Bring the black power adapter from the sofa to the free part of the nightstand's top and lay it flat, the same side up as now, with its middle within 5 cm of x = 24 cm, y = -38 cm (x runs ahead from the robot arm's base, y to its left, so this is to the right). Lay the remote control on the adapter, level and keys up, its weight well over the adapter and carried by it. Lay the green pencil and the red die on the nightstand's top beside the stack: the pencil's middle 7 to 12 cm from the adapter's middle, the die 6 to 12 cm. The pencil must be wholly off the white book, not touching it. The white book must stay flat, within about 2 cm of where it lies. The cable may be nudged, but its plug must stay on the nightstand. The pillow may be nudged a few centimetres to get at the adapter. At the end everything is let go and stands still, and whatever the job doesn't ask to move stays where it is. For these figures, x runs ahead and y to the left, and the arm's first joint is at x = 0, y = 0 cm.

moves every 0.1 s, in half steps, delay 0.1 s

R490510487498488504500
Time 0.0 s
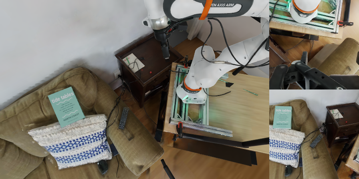C563 R541648369532592476492477403087e633591361

R480520471499476506500
R461540445499456513500
R447558426497440516500
R438572409496426520500
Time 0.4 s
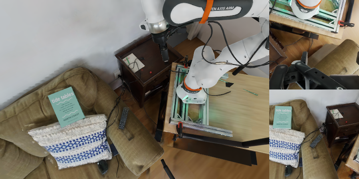C563 R537650364531593480506477403087e632590363

R433580400494420519500
R431582395493416521500
R431582395493414521500
R428580396491414520500
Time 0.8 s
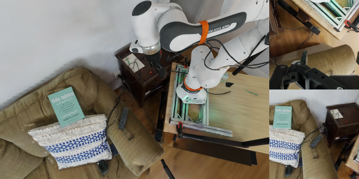C563 R527661349526596491546479414087e627588367

R429580399492412518500
R426580400495412517500
R426582401495412517500
R423582402497410516500
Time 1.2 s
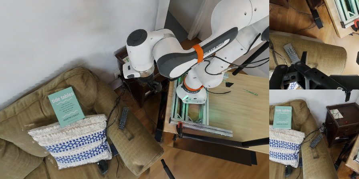C563 R516672332518598497581483444087e616585368

R422582404498408514500
R418580404501408512500
R415576401502408510500
R410576397501408507500
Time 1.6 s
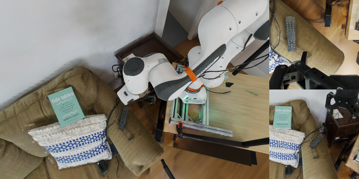C563 R505684317510599502599491486087e602582365

R408576396502408505500
R407578395503408503500
R406580392504408502500
R406580391507408499500
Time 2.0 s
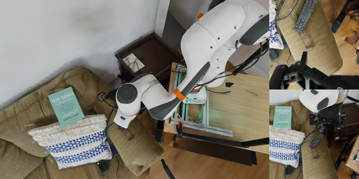C563 R494696301504600506595494532087e584583357

R405580388508408497500
R404582385509408495500
R404586385511408494500
R403594387512410492500
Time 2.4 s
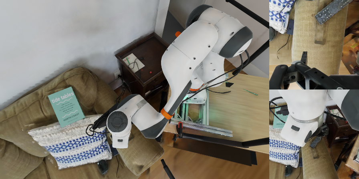C563 R483707286500599511570492571087e566590348

R405604388514410493500
R409618394517412492500
R416630399521414492500
R423644411523420493500
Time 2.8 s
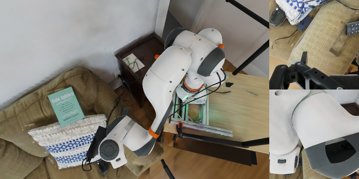C563 R471722270495599517531486594087e549603336

R429654418523426493500
R439660436522436495500
R444664449523444497500
R454664464522454501500
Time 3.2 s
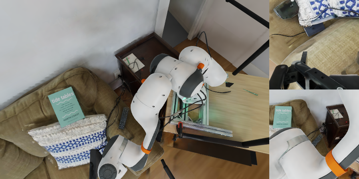C563 R463744258490597524494476597087e538623324

R461664474523460503500
R470658484520468504500
R474654489519472506500
R477626492515480506500
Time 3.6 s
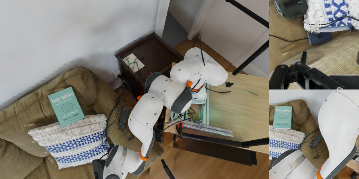C563 R460768255484594531477466591087e534643316

R479602493511484505500
R479562493507488505500
R478530495503492503500
R481508498503494503500
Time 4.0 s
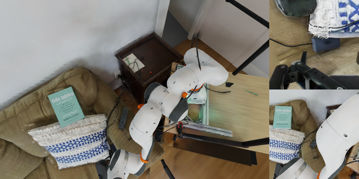C563 R460783254481592534471461588087e534657312

R485500500
R490500502
R494502504
R498504505
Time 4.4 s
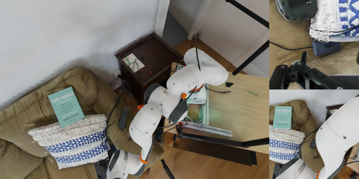C563 R458783253479592534471461587087e534659311

R499504506
R500502504
hold
hold
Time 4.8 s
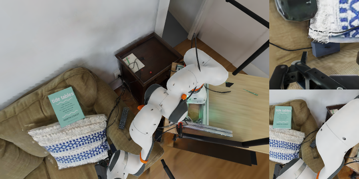C563 R457784254478591535470460587087e535660311

hold
hold
hold
hold
R505524502502492496486
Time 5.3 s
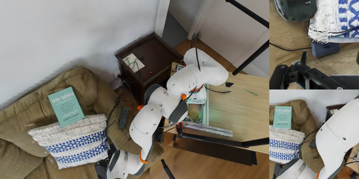C563 R457784254478591535470460586087e535660311

R511546505503484493486
R516580509505474489470
R516604509504470486481
R508608512500478489478
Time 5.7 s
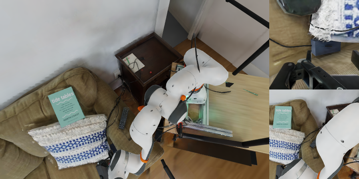C563 R459789256479591537461458582068e535664311

R497604516496488494488
R486586516495498498500
R478572514494502499500
R479552508493502501500
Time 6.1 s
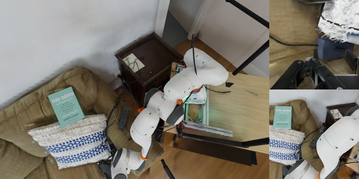C563 R461804260481591538455458578051e535674312

R481540503493502501500
R485532500493502501500
R487528499494502499500
R490522498494502499500
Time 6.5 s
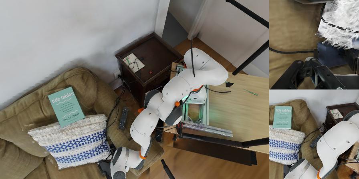C563 R459809262481591538456458579051e536681313

R493516497494502499500
R495510496
R497508497
R499508497
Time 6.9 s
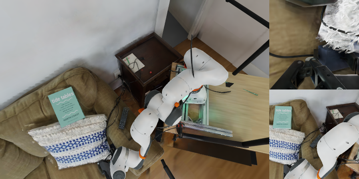C563 R458810262480591537456458579051e536683313

R499508497
R501508498
R502506496
R503506497
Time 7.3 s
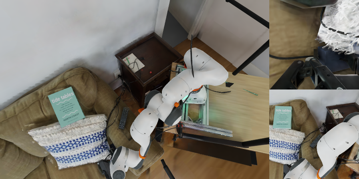C563 R458810262480591537456458580051e536684313

R503506497
R503506497
R503506497
R505506498
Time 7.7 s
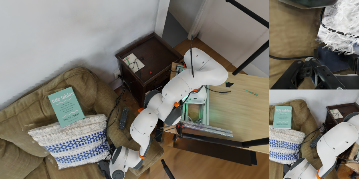C563 R457810262481591536457459580052e536684313

R505506498
R505506498
R511506490
R514506482498496499500
R519506476
R525506469
R529504465498494499500
R529504465500494500500
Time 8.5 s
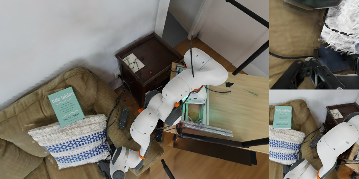C563 R458810260480592535455460580052e536684313

R530502467501492498493
R527502468501492498493
R526502470501490498491
R528504471501490498500
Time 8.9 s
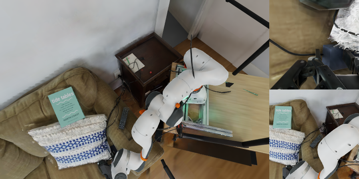C563 R460810256479592534452461578044e537684312

R528504471502490501494
R530504472502492501500
R529504474502492501494
R528504475502492501500
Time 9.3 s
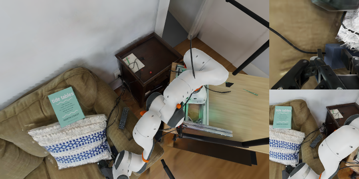C563 R462809252478592532449461577038e538684310

R528502477502490501493
R528504477502490501500
R528504477502492501494
R529504478503492499500
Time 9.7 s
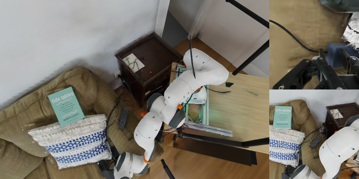C563 R464809249477592531446461575031e539683309

R529504478503492499494
R529504478503492499500
R525504483502494501500
R523506488
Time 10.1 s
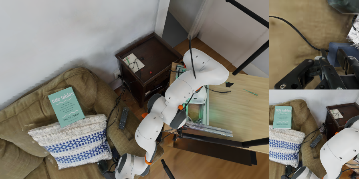C563 R465808247476592531444461573025e540683309

R515496496
R509488500
R508472501504498502521e501460487
R509458500504498502521
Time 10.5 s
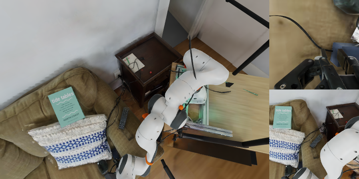C563 R466809245476593529443462573026e541683308

R510458502506498501518
R510460507508498501509
R509468510508500501500
R509474515508500501500
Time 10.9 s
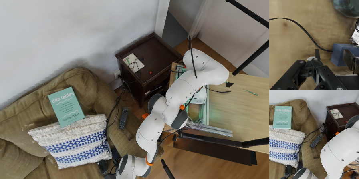C563 R467806243475593528442463572046e541681307

R509478515508500501500
R509478515508500501500
R510480513506500501500
R512488512506502501500
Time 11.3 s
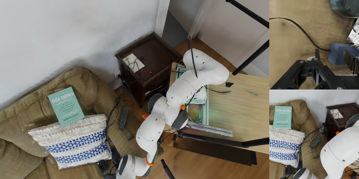C563 R466804243474592529442461571046e541679307

R512496512
R510504511
R508506508
R503506503
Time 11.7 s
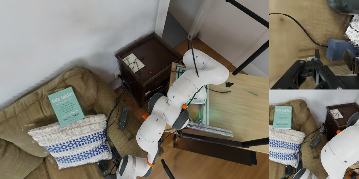C563 R467803245475592531442460571046e541676306

hold
R497500497
R497500497
R497500497
R495500496
R495500496
R495500496
R497500497
R497502497
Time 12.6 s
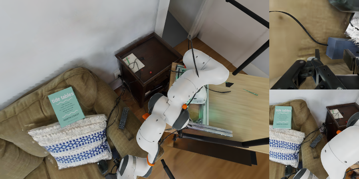C563 R468803245475591532443460571046e541676306

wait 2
R498504499
R500506500
R500506500
R496502509491506490506
R489496519486512483506
R481490538471526467516
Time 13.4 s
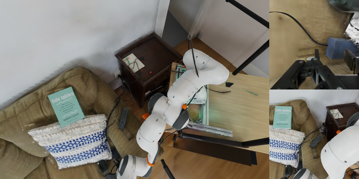C563 R468803246476592531443460572050e540676307

R474480554460536456512
R470470563452542446522
R472462568447544442513
R483468558449540447521
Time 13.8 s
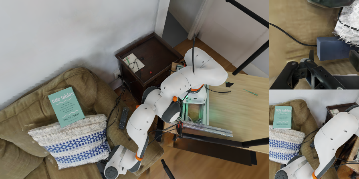C563 R462803254500598518454484587070e531675317

R494476548453534453511e435492616
R510500526469522467510e462514580
R521522507477512477500
R523542493488504488500
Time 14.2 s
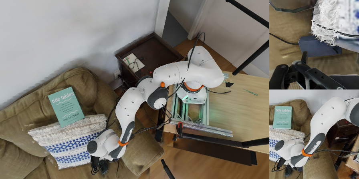C563 R457801264522597495471511595086e521675333

R521550487494498493500
R511538490
R503522493
R504518495
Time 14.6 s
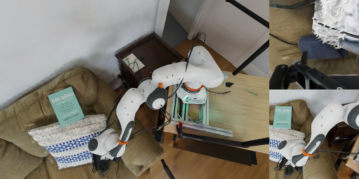C563 R460807263526596492473515595086e522680333

R503518497
R503522497
R504526495497498497500
R504518495
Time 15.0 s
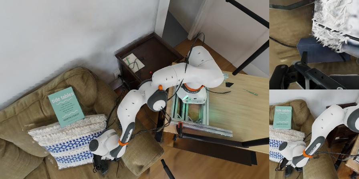C563 R461809263526596493473515595086e523684332

R502512495
R502504495
R502502496
R502502496
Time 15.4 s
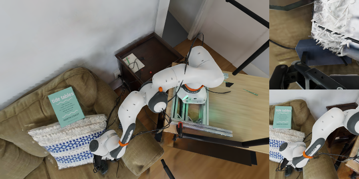C563 R461811263526596493473514595087e525687331

R502502496
R502502496
R502502496
hold
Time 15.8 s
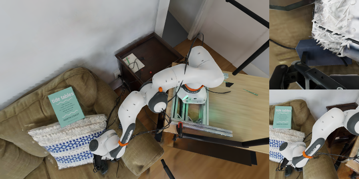C563 R461811262527596492472516595087e525687331

hold
hold
hold
hold
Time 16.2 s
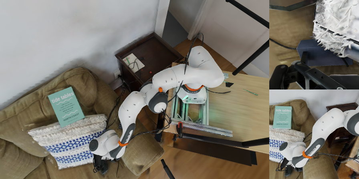C563 R461811262527596491472516595087e525688331

hold
R500500489500508500500
R502500477500518500500
R500500465499526502500
R496500459501530503500
R492500453500532504500e515514480
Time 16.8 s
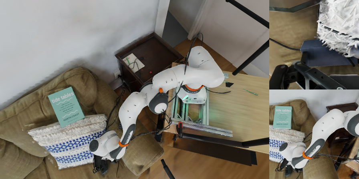C563 R462811259528596490478517596087e526689330

R490500449501534507500
R487500450500534511500
R482500452501534513500
R482500457502534516500
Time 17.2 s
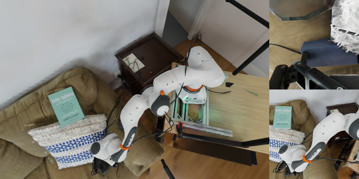C563 R463811253525596486490517598087e528690328

R500500500500500500500
R500500500500500500500
R502500510
R497500507
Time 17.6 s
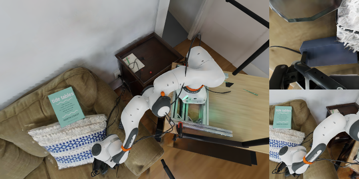C563 R463812250524596485493517598087e529691327

R497500507
R495500498500504504500
R493500490500508509500
R491500481502514516500
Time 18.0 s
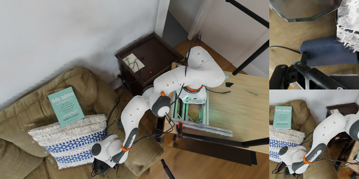C563 R462812250523596485493517598087e529691327

R489500475503518519500
R493498477504518519500
R500500500500500500500
R500500500500500500500
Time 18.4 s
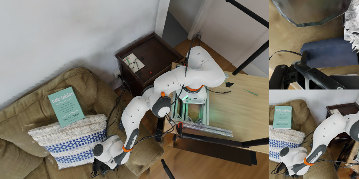C563 R461812247519597482497519598087e529690326

R501500507
R498500505
R498500505
R498500505
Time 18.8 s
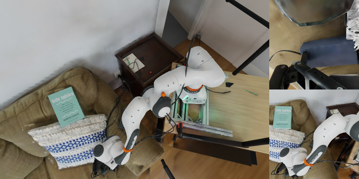C563 R462812246519597482496519598087e529691326

R498500505
R496496498499504502500
R496490494498510504500
R496490485497516507500
R496488479496520509500
R497486477499522508500
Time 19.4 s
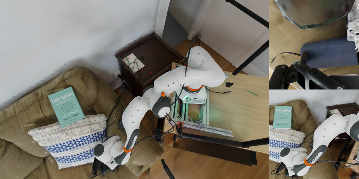C563 R461812245517596480499521598087e529691326

R499486478502522510500
R496486479503522512500
R495486476504522515500
R495484478506520516500e501454474
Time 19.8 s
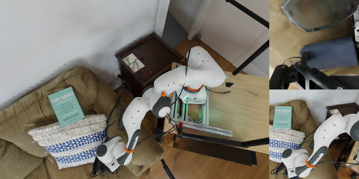C563 R460812241511597477509523597087e529690325

R494484480507518518500e502454470
R495484487507514514500
R498484495505510509500
R499484502503508503500
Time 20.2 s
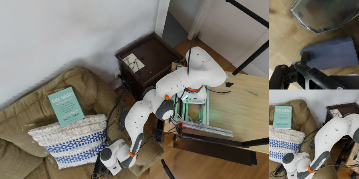C563 R460812238503598478513521597087e531688322

R498484505501508503500
R498484505501506503500
R498484505501506503500
R505486504
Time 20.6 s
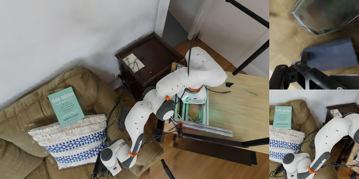C563 R458812238501598478515522597087e531687322

R515494505
R524506504
R524514504
R518514504
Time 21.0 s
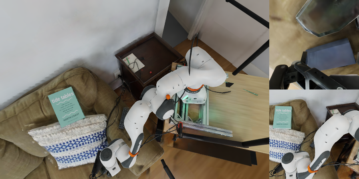C563 R458809238500598479516521596087e529683322

R510510502
R503504499
hold
R495498496
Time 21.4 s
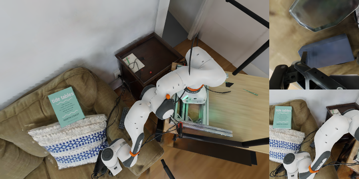C563 R460811239501598479516521597087e529683322

R495498496
R497498497
R497500497
R497500497
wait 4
R501504498
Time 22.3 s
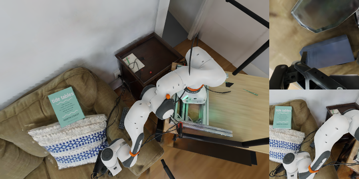C563 R459810238501598479516521596087e529683322

R503504499
R503504499
R503506499
R502488501501500498500
R499470502500500496500
R497462501501514494500
R497460501501528494500
R501466498502550495493
R505476498504564495493
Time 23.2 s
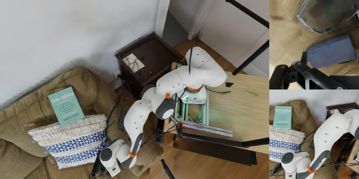C563 R458807237501597477524522595086e529682321

R508486497505576498491
R508494497506582501500
R505496498506584501493
R502496501505584502500
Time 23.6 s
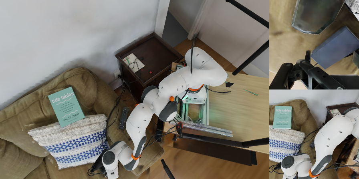C563 R459806234495598480556519581076e531679317

R497496503504578502493
R494498504504572502500
R491504505504554502500
R491512505504540502500
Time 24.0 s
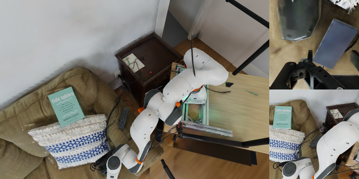C563 R460808233489598485581517555069e535680312

R491512505502526501500
R490510507501516503500
R491514505501510503500
R494516504501508503500
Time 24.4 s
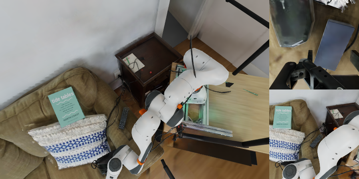C563 R460809233488598487587517546069e537682311

R497520501502506501500
R499524502
R496518500
R494510499
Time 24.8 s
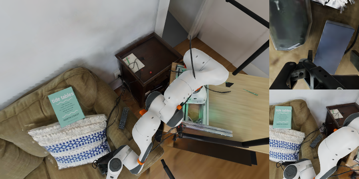C563 R461812233488599488588516545069e538685312

R493504501501504503460
R495502502502504501460
R495500502502504501460
R497500503502504501460
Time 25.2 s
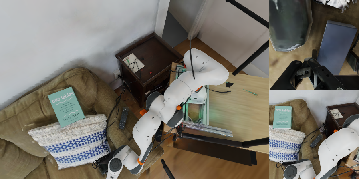C563 R460813233488599488588516545051e538687312

R497502503502504501460
R497502503501504503460
R497502503501502503460
R498502504
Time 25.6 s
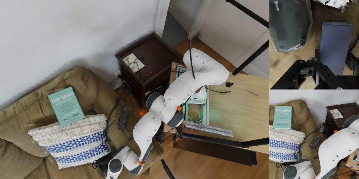C563 R460813233488599489588516544047e539687312

R498502504
R498502504
R498502504
R498486504
R498468504
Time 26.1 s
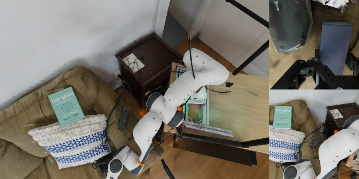C563 R460813233487599489588517544047e539687311

R499436502
R504406502
R507388499
R513384501
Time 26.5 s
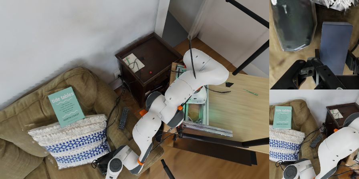C563 R458808233485598488588519543047e538682311

R517410505
R523438508
R524462511
R521476507
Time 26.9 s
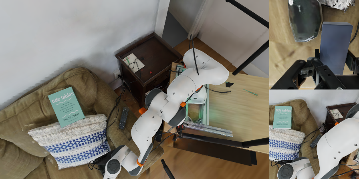C563 R457798233485598489588518543047e536671310

R518478504
R513476499
R513476499
R514484502
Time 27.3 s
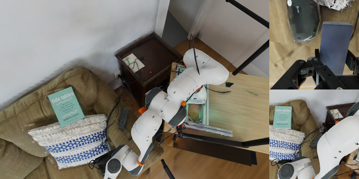C563 R458797233485598488588518543047e536668309

R516494503
R514504504
R507510503
R501508503
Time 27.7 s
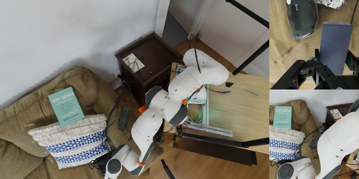C563 R460794233487598489588517543047e536665309

R496506500
R493502497
R493502497
R493502497
R493502497
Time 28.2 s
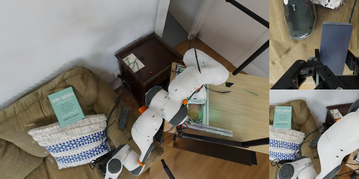C563 R461795234487599489588516544047e536664309

R495502498
R495502496
R495502496
R498502495
R497504497
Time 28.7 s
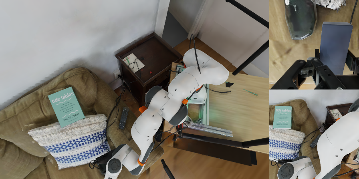C563 R460795234487598489588517544047e536664309

R499506497
R500506500
R500504500
hold
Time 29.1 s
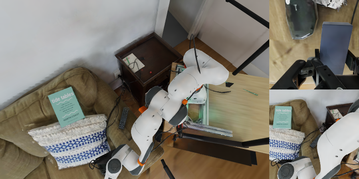C563 R460795233487598489588517544047e536665309

hold
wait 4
R501474503502502496490
R501450503502506495490
R503400503506510492490
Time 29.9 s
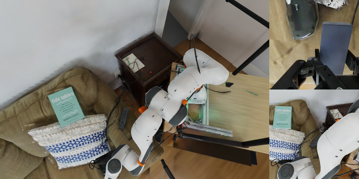C563 R459795233486598488588517544047e536665309

R505358504508516488490
R511322509509518484490
R521304518511520481490
R535302540512524479490
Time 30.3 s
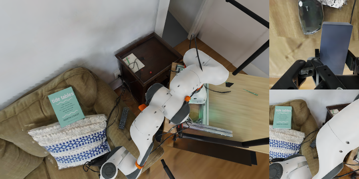C563 R456777231488599492591514539047e536655310

R546310560512526479490
R562336597509528480490
R571358630508528482490
R584398666505528485490
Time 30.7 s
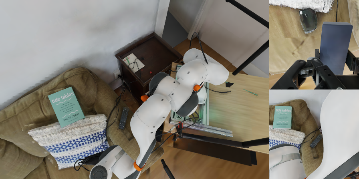C563 R457750236494600498596506529047e539636314

R593426690504528486490
R601456702502528490490
R602474703498526495490
R604484699497526497490
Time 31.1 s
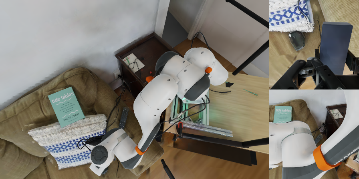C563 R464741260499600502598500518047e544616324

R605486698495526498490
R602484694494524499490
R597480690494524499490
R595478686493522501490
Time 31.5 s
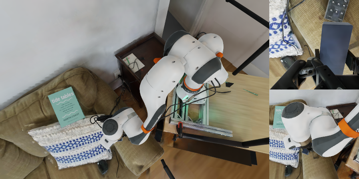C563 R474742288501600503600499506047e550602335

R591478685493520501490
R588478681493520501490
R587480679492520503490
R586480676492522503490
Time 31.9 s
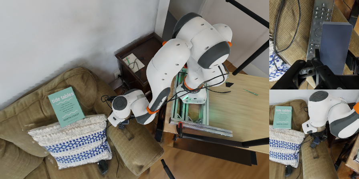C563 R484743315502600504600498496047e557594346

R585480673492522503490
R584482671493522506490
R581484667493522506490
R581486667492522508490
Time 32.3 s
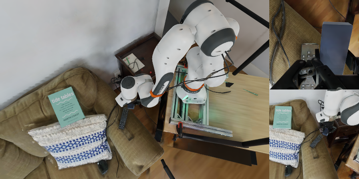C563 R494744342503600503599498485047e563589356

R579486666494520508490
R580488665494522508490
R581490663496522509490
R580494660496522509490
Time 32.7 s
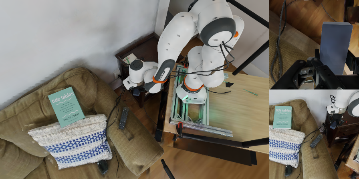C563 R505745369502600502596498473047e568586364

R578496659496522509490
R579498658496524509490
R577502657497524512490
R577506657497526512490
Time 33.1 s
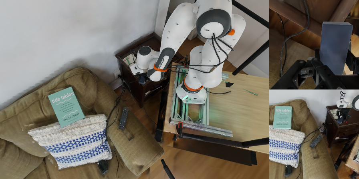C563 R516747394502600502592499461047e570586372

R579512658500528511490
R581518663500528509490
R580524665503528508490
R578528668503530508490
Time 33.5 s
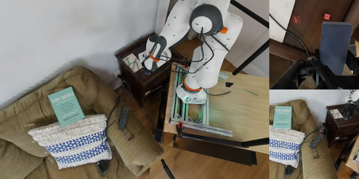C563 R529749417498600500585502448047e569587378

R577530672505530509490
R579532673504530506490e484538605
R579534673504530506490e493542609
R579536671504532506490
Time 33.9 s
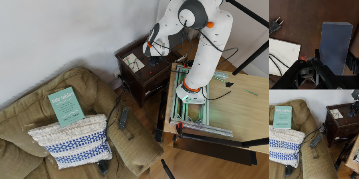C563 R542753441495600501576505436047e565592390

R578538668503532508490
R563554639501526507490
R549568616499522506490
R527582573500514504490
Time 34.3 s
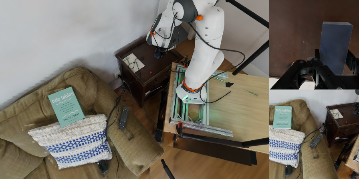C563 R554759464493600504566507425047e566598406

R508588541500508504490e515572599
R500574520e523558580
R502556514
R509534515
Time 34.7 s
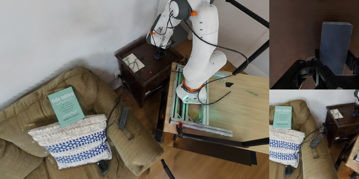C563 R555771469491600502562507422047e567608418

R511518516
R510506513
R511504509503500499460e518504513
R512504508503500497460e515504511
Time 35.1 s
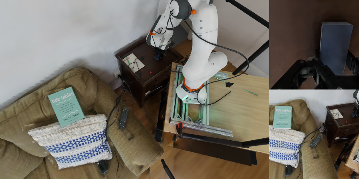C563 R555774470491600503562508422045e569611422

R515504506503502497460
R516504503
R515504500
R516504498
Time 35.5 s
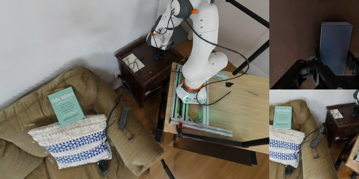C563 R554774471491599503563509423045e570611423

R514504498
R512506497
R511506496
R511506496
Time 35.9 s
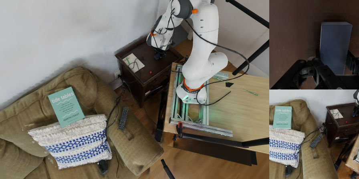C563 R555774472491599505562509422045e570611423

R509506495
R509506495
R509506495
R509506495
R509506495
R509506495
R509506495
R509506495
R506500496498500499520
R503492497498500499520
R503492497498500499520
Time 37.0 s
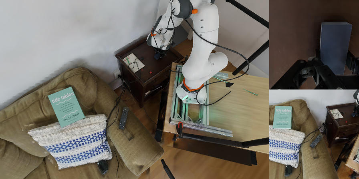C563 R555774472491600505562509422048e570611423

R501492498498500499513
R494468499
R489446500
R485404494
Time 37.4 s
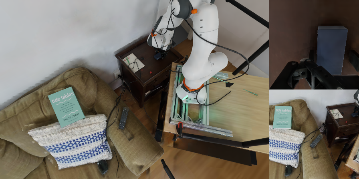C563 R558774472493600505562508422065e570610422

R478366486498496504500e511398387
R454354440497486503500e518384361
R435356395497476503500
R421384349495468502500
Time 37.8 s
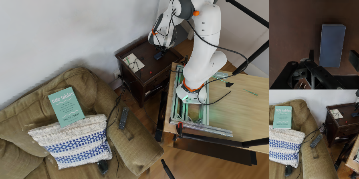C563 R556762472494600505565508424065e569603413

R414410324496464500500
R415430316496462500500
R418438319496460498500
R421440329498460499500
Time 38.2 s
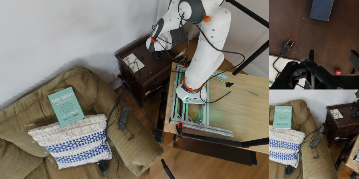C563 R543753449496600502578505438065e570592396

R422440336500462500500
R422442336499462502500
R424442337499464502500
R424444337499466502500
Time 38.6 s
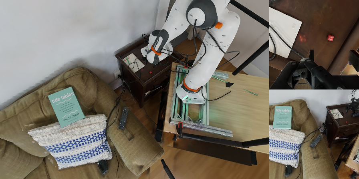C563 R530748425498600501590503456065e572587384

R424446337497468501500
R424450337497470501500
R425452340497472501500
R424456341496476500500
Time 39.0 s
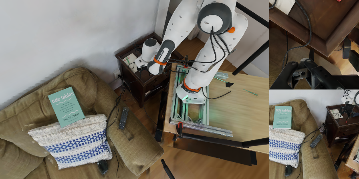C563 R518744400497600500596503473065e575585375

R426458342495478502500
R421462342494484504500
R416466340491490505500
R415472337489496504500
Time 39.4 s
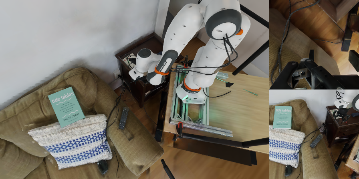C563 R508741377496600498599504485065e575584368

R414480335487502505500
R414490333486508507500
R413496330483514508500
R412504329483518510500
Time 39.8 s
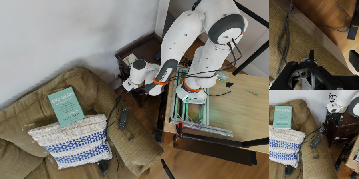C563 R497739353492599494599507485065e571585364

R410508329482518512500
R416536349485516509500
R424562370488514508500
R440576414492510503500
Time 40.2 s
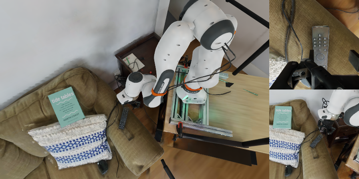C563 R486741330485598487597512477065e560590360

R453578448496506500500
R462554477
R470526489
R475504491
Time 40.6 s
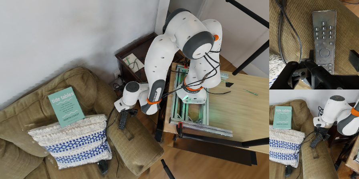C563 R482753322485598485596511473065e548598356

R480490491
R484486491
R486486492
R492488494
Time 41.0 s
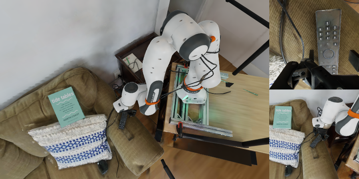C563 R480754322484598485596511473065e546599356

R497490497
R500492500
R503494503
R505494504
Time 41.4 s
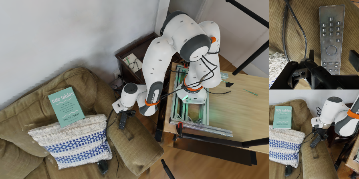C563 R479753321483597485596512473065e546599355

R505496502
R504498502
R504498500
hold
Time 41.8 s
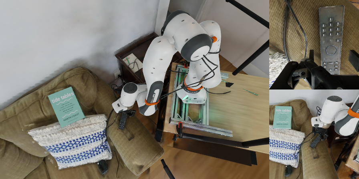C563 R479752321484598485596512473065e547599355

hold
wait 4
R503508497503498499500
R502514495505494498500
R499528493506492496500
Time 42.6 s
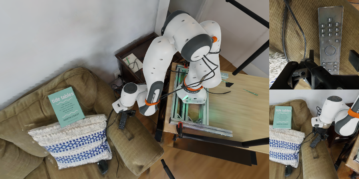C563 R479753321484598486596512474065e547599355

R496540489507490494500
R487548490506492496500
R480556491503494497500
R478550495
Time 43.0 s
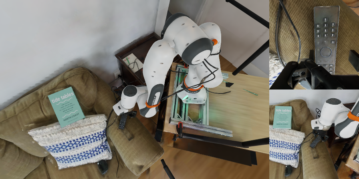C563 R481755320487598488597510477065e546600352

R479538497
R478528499
R478520499
R481516498501496503460
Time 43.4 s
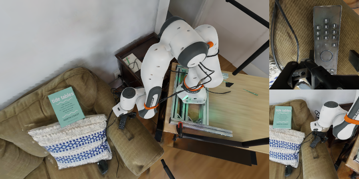C563 R481759319489599488597509477065e543602350

R483516499501496503460
R486516498501496503460
R490514498501498503460
R492510499501498503460
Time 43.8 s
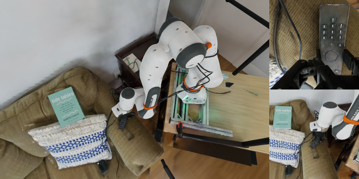C563 R479760319488599489597509479043e542603350

R492510499499500502460
R494510499499500502460
R494510499
R494510499
R494510499
R494510499
R496494500
R497480501
R497458501
R497434501
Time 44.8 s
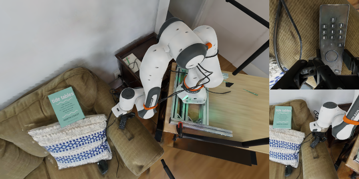C563 R479759319488599489597510479043e543603350

R501424503
R509422504
R516436507
R523454508
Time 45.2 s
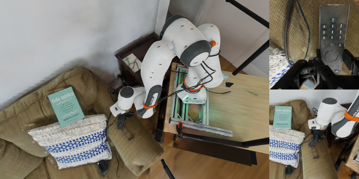C563 R476753318486598489597511480043e546600351

R526468510
R526476510
R526478510
R525478509
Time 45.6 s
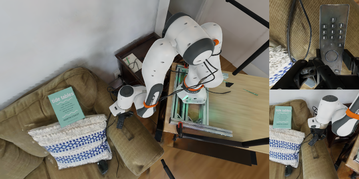C563 R476751319486598489597511480043e548598351

R521478507
R514480504
R508486501
R503494499
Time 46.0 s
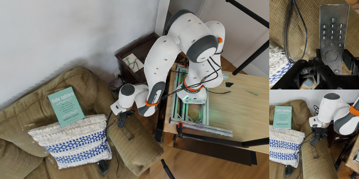C563 R479749320487599489597510480043e550596352

hold
R497504497
R497506497
R496506498
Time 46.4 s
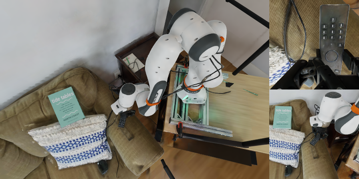C563 R480748320487599489597510479043e552595353

R496506498
R496506498
R496506498
R496506498
R495504498
R495504498
R493502497
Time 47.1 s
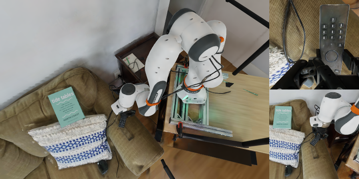C563 R480748320488599489597510479043e551596353

R493500497
R495500498
R496500498
hold
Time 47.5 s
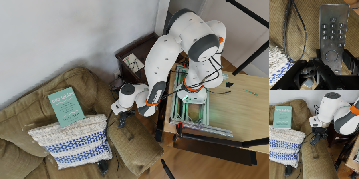C563 R479748320488599489597510479043e551596353

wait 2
R510496522501504498490
R520492544501508498490
R541484584504514495490
R562474622506518492490
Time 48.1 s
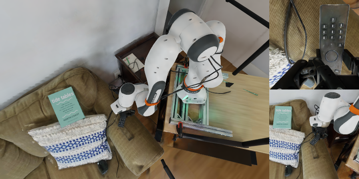C563 R479749322488599489597509477043e551595354

R580464649506522492490
R593454664507524490490
R603452668507524490490
R606454665507524490490
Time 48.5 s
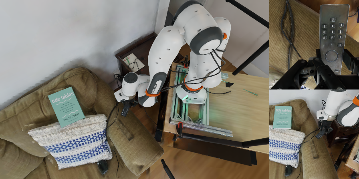C563 R487747342491599493594506466043e557592359

R608458662506524492490
R609462660506524492490
R608468657504522491490
R608472657504522491490
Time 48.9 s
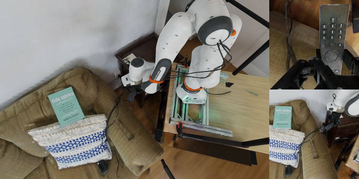C563 R499744367495600497589503454043e567587366

R604476655503520493490
R602480655504520495490
R603486653504518495490
R602490650502518495490
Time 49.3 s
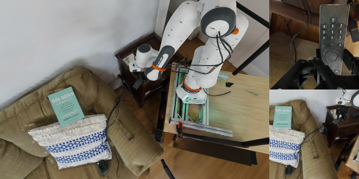C563 R512743392498600499582501443043e574585372

R600496649502516496490
R596500648502516496490
R595506647502516496490
R592514648502516496490
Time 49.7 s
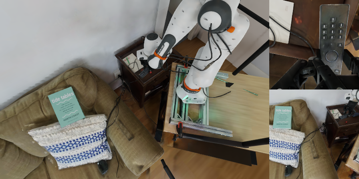C563 R526743416499600500576501435043e577585378

R586522652501516498490
R583526657501516498490
R582530661501516498490
R581532663502514496490
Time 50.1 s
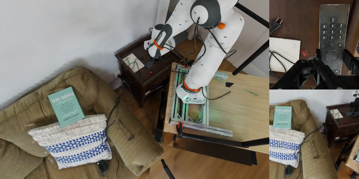C563 R539745438499600500570501429043e575587385

R581534663502514496490
R580536660499516497490
R566552637497514497490
R554566614496512498490
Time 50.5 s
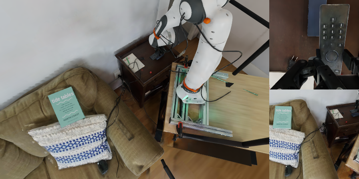C563 R552749462500600503564502423043e570592397

R530580570496506498490
R512590536
R500576515
R496558509
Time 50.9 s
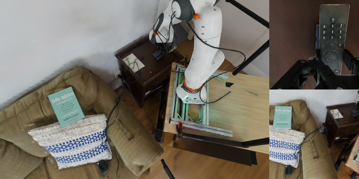C563 R558759473501600501561500421043e567600409

R497536507
R499522508
R500510509
R503504508
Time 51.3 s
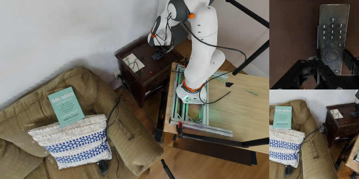C563 R557766473502600500561499421043e564605414

R504500506
R502498505
R503498503
R503498503
R504498502
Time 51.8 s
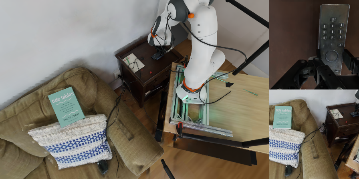C563 R557766474501600501561500421043e564606414

hold
hold
hold
hold
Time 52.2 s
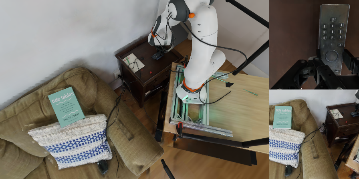C563 R558766474501600501561500421043e565606415

hold
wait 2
R500498500500500500520
R500498500500500500520
R500498500500500500520
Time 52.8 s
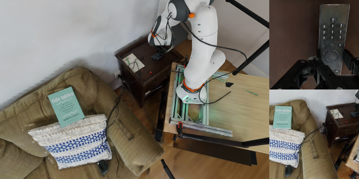C563 R558766474501600501561500421046e565606415

R500498500498500499513
R501478498
R501458498
R485432495498510499500
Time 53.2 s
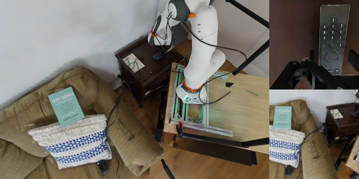C563 R558765475501600501561501421063e565605414

R471412487498522499500
R437430474496546500493
R411454465496564500493
R395482460496576498490
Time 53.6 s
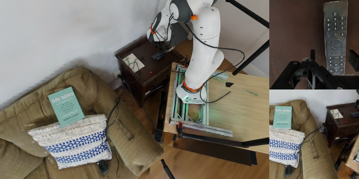C563 R552756476500600502550502413058e564600407

R391500465496584498500
R389510475496588498492
R388514485497590497500
R390518493497590497491
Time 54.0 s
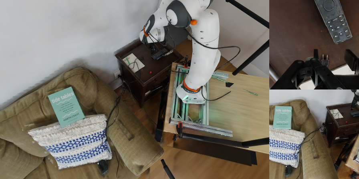C563 R534753469499600501512501401048e557599399

R389520494498590495495
R386522495498590495491
R386522495498590495500
R385522497498590495492
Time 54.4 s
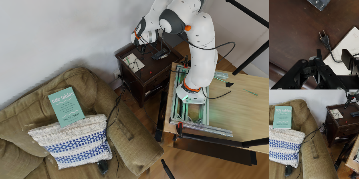C563 R517754466498600500468500405039e548603395

R385522497498590495500
R384522499500590496492
R384524499501590494500
R391534500501584494493
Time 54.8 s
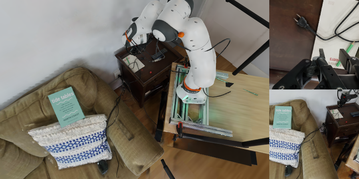C563 R499755463497600499430498429030e540609390

R398544498501578494500e432576481
R429560503501556494500e441574496
R457570507501538494500
R481560509499522493500
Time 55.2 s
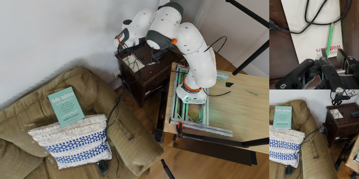C563 R485758462498600500410498456024e532616387

R490542509498512495500
R492526508499508497500
R492516503498506499500
R493512501498506499500
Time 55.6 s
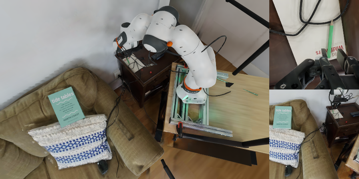C563 R484763463499600501408500461024e529620387

R494512499497506497500
R495512498
R498510499
R499508502
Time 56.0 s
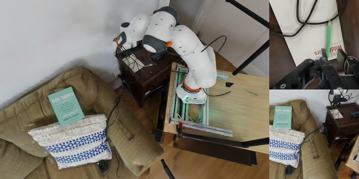C563 R483764463499600500407499463024e529621388

R502504501
hold
R504496502
R504494502
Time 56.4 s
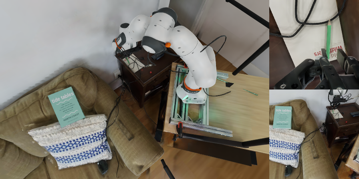C563 R483765463500600500407500464024e528623388

R504494502
R504496500
R504496500
R503496499
R503496499
R501496498
R502496496
R502496496
R503508484
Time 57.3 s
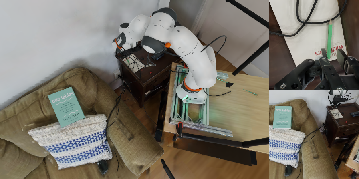C563 R483765463501600500407501463024e528623388

R507520470
R507534468
R508548473
R505546485
R503542497505502504500
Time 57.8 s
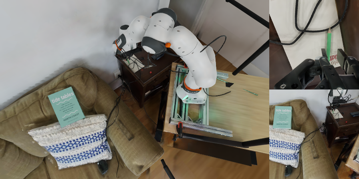C563 R484768459502600498407501463024e527623387

R501538503505504504500
R500534504504504506500
R498526505504502506500
R495520507504502506500
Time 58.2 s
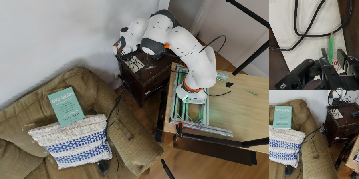C563 R485772458503600498407502463024e526625388

R495516507504502506500
R495516507504502506500
R495516507502502505500
R496516505
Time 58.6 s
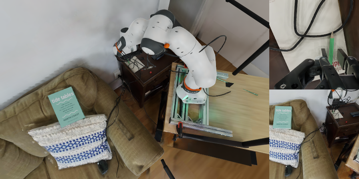C563 R485772458502600499407501464024e526625388

R498514505
R498510504
R497506503
R497504503
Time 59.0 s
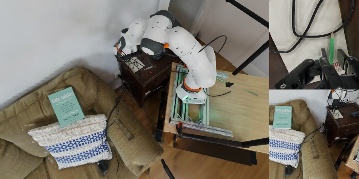C563 R484774459500600499406500465024e526626388

R497504501
R499504502
R499504502
R499504502
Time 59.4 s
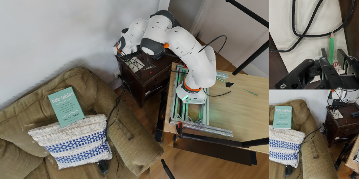C563 R484774459500600500407500464024e526626388

R499504502
R499504502
R499504502
R499504502
R499504502
R499502502502500501476
R499498502502500501476
R498500499500498500479
R498500495500500500489
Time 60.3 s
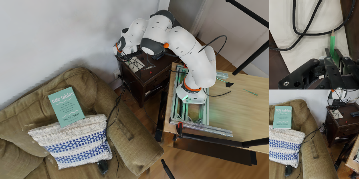C563 R484774460500600500407500464009e526626389

R499488493498500499495
R501476494498500499495
R501456494498500499494
R501436494
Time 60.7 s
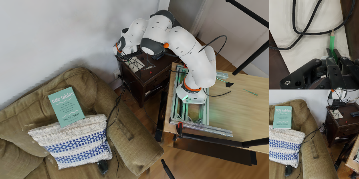C563 R484774460499600501407500464006e526626389

R503424493
R506420487
R513434482495500496494
R521450477496500494494
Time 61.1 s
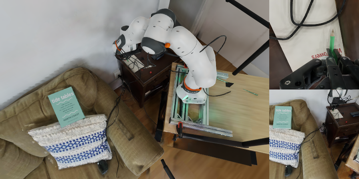C563 R481768462497600502407498463006e527624388

R526464476494502493494
R526472476495502491494
R525474478496502494494
R522472479496502494494
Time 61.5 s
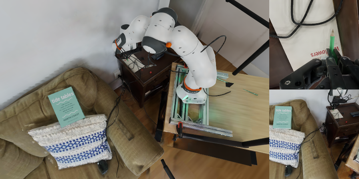C563 R482766461497600502407498463006e528622387

R517474481496502494494
R511480485
R506488492
R503496497
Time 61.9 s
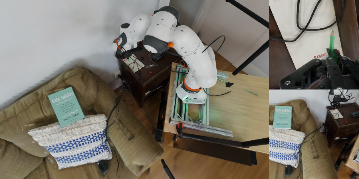C563 R484762459500600500407500463006e529619385

hold
R498504504
R496504505
R496504505
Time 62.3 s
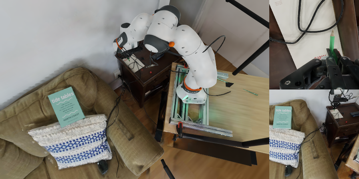C563 R485762458501600500407500464006e530618385

R496504505
R496504505
R496504505
R496504505
R496504505
R517504516502502501494
R536504527
R577504549502506501494
R609504564501508503494
R637502576501510503494
R649498577500510504494
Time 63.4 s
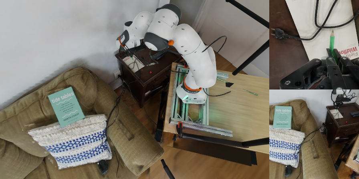C563 R495763466502600500405502468006e531618389

R650494575499510506494
R647490572499510508494
R644488570500512509494
R642486570500512509494
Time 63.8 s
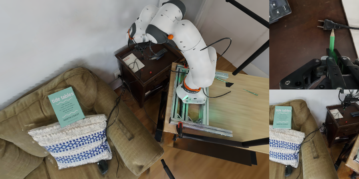C563 R519764479504600499403504474006e536618398

R627500563502510510494
R612514554502508510494
R569538533503504508494
R533560515502500505494
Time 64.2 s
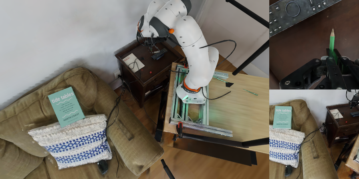C563 R540764490502600499402502481006e542618407

R504560506
R491554505505498504494
R489540510505498504494
R492530512505498504494
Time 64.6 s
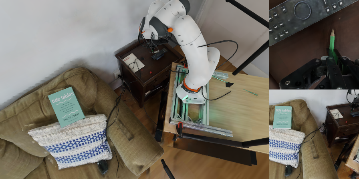C563 R543771489502600498402502481006e542621411

R495518515504498506494
R496510514504498506494e511506516
R496506514506498507494
R497504512504498506494
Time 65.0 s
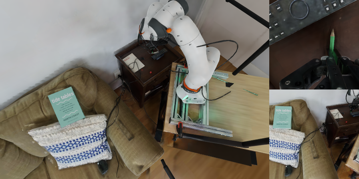C563 R542774490502600498402502481006e541624412

R498504510505498504494
R499502508505498504494
R498502505
hold
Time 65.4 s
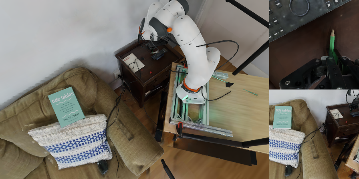C563 R542774491501600499402501481006e542624413

hold
hold
hold
hold
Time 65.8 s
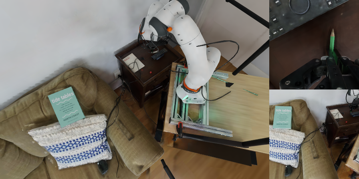C563 R542774491500600500402500481006e542624414

R501498498500500500516
R500498500500500500516
R500498500500500500516
R498498499500500500506
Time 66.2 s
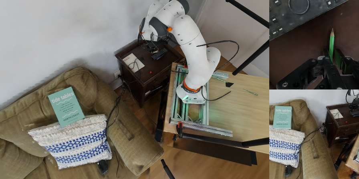C563 R542774491500600500402500481019e542624414

R501478498
R501458498
R501418494
R502384486498498499500
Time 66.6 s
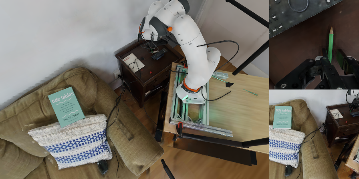C563 R542773493500600501402500481022e543622413

R498388427496486498500
R491404371494476499500
R489442322492466499506
R494468302495460498506
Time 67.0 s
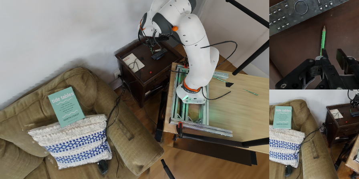C563 R539759487499600502404499473022e545612405

R497484300497456497509
R498490302499456497500
R496490308499456497506
R493488313500456500500
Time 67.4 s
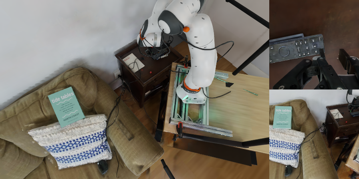C563 R537759459500600500411500454031e549602393

R493500333499460502505
R494514351500464504500
R502530402501476503500
R507542449500486500500
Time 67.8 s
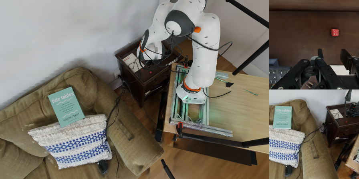C563 R534761433500600500423500436036e552598387

R508534486
R508524506e492518534
R501516512e495512526
R497510512
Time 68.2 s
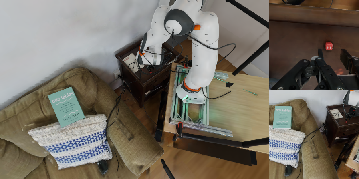C563 R536765428500600500426500433036e550599389

R496508509
R495508507
R498508505
R498506504
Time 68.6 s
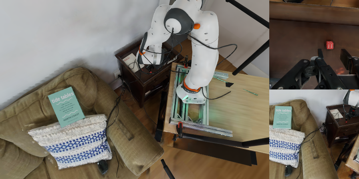C563 R535765428500600500426500433036e551600391

R501504503
hold
hold
hold
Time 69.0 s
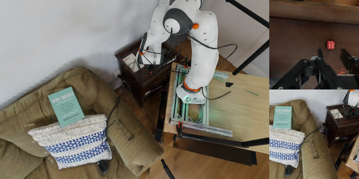C563 R535766429500600500427500432036e550600392

hold
R500516491499498502500
R501532483499496502500
R502546486
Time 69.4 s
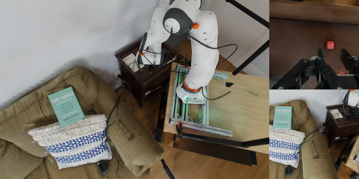C563 R535767428500600500426500433036e550601393

R505556493
R503546499
R502532501
R500518500
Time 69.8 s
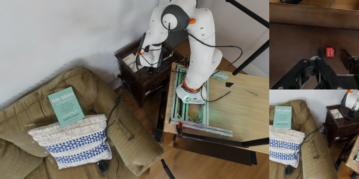C563 R536773427500600500427500432036e550606401

R499506497
hold
hold
R503500499501498498464
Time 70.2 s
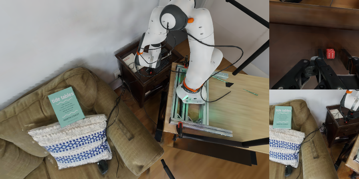C563 R535774427500600500427499432036e549608404

R504500502501498498464
R504500502501498498467e499500497
R502500501500500500477
R502500501500500500487
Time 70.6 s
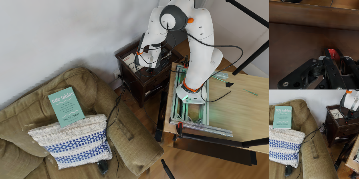C563 R535774427500600500427500431013e549608403

R503500499500500500487
R503500499500500500487
R502500496e499500497
R502500495e497500497
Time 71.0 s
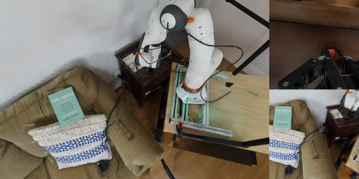C563 R535774427500600500428500431013e549608404

R502500495
R502500496
R502486496
R499474497
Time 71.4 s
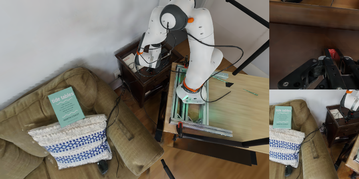C563 R536774427500600500427500432013e549608403

R499454497
R495434496
R492426492
R493426486
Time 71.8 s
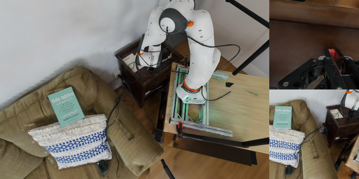C563 R536771429502600502428502431013e547605397

R497444483496502505490
R500460485495502502490
R501474487495502502490
R501482492
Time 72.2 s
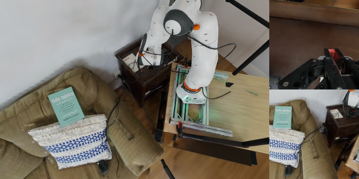C563 R536765428501600502428502430013e550600389

R499486493
R499486493
R496486494
R495488496
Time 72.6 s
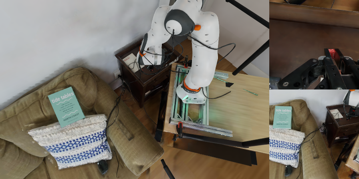C563 R536764427501600500428501431013e551599389

R497492497
hold
hold
hold
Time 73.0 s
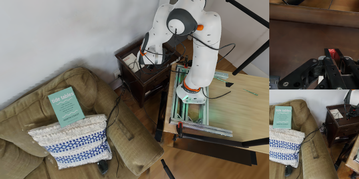C563 R536763427500600500428500431013e553597388

R501504503
R499504502
R499504502
R499504502
R499504502
R499504502
R499504502
R514504517500504500490
R529504533500510500490
R558502561500518500490
R581500584500524500490
R599500603500528500490
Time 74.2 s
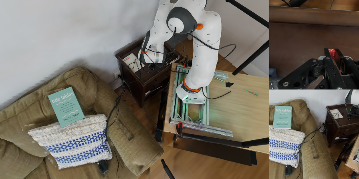C563 R540763431501600500423500436013e554597390

R606500615499530502490
R593518605499526502490
R578536591499520502490
R546556560499512502490
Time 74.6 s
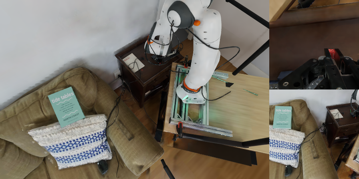C563 R556762446501600500414501449013e558598398

R518570534
R498566514
R493554510
R495540511
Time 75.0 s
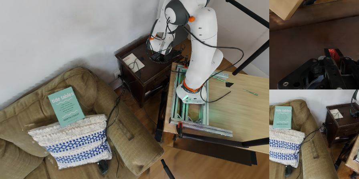C563 R561769450499600498412499453013e558604407

R497530512
R499518513
R501512512
R501508512
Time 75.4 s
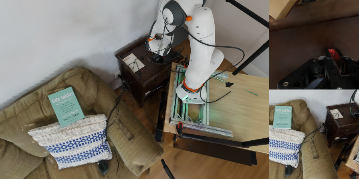C563 R560773450500600498412499453013e557607410

R502506510
R502506510
R503506508
R503506508
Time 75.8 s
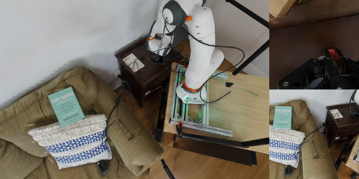C563 R560773451500600499412499453013e557607411

R502506505
R501504503
hold
hold
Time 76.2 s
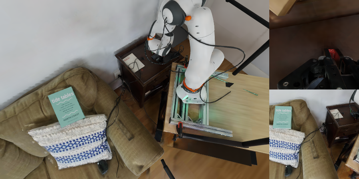C563 R560774451500600500412500453013e557608412

hold
hold
R500498500500500500523
R498498499500500500523
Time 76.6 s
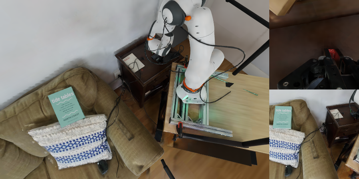C563 R560774451500600500412500453013e557608412

R498498499500500500523
R498498499500500500514
R498480499
R498462499
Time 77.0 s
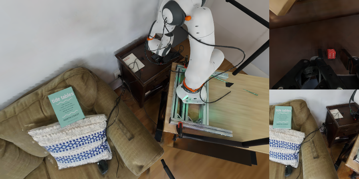C563 R560774452500600500412500453036e557608412

R498428499
R498398490
R478368481497502503510
R458348472494502504510
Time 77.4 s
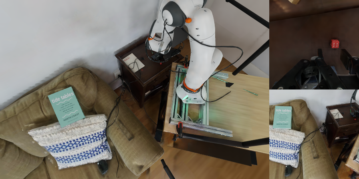C563 R561767456502600503413503451038e557604405

R431358467493504506523
R416378463492504508516
R426414460492506508521
R442442468491506505511
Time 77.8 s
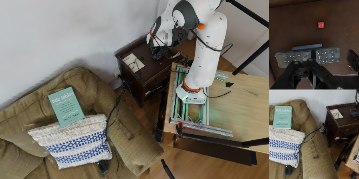C563 R551747457501600503413503450061e563592389

R473468473493506501507
R492482479494504499500
R503490484494504499500
R505494483494504499500
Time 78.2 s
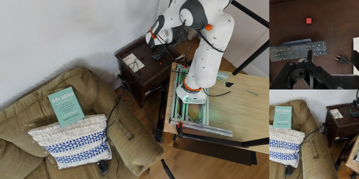C563 R545742456500600502413501451070e568589385

R505494485
R503494484
R501494487
R500494489
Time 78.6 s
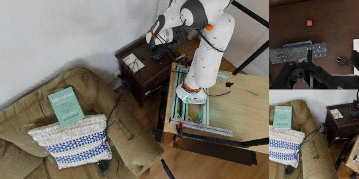C563 R546742455500600500412500452070e569589385

R500496491
R500498496
hold
hold
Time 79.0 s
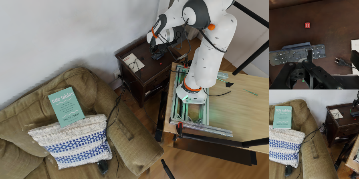C563 R545742454500600499412499453070e571588385

hold
hold
hold
hold
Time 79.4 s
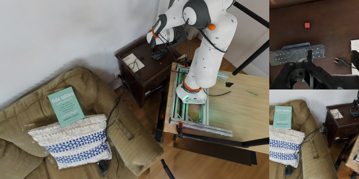C563 R545741453499600499412499453070e571588385

hold
hold
hold
hold
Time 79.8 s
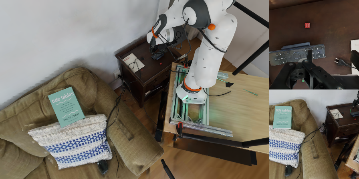C563 R545741453499600499412499453070e571588385

hold
hold
hold
hold
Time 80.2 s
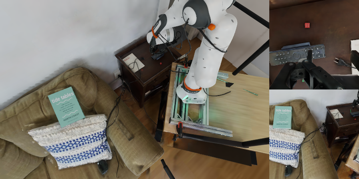C563 R545741453499600499412499453070e571588385

done
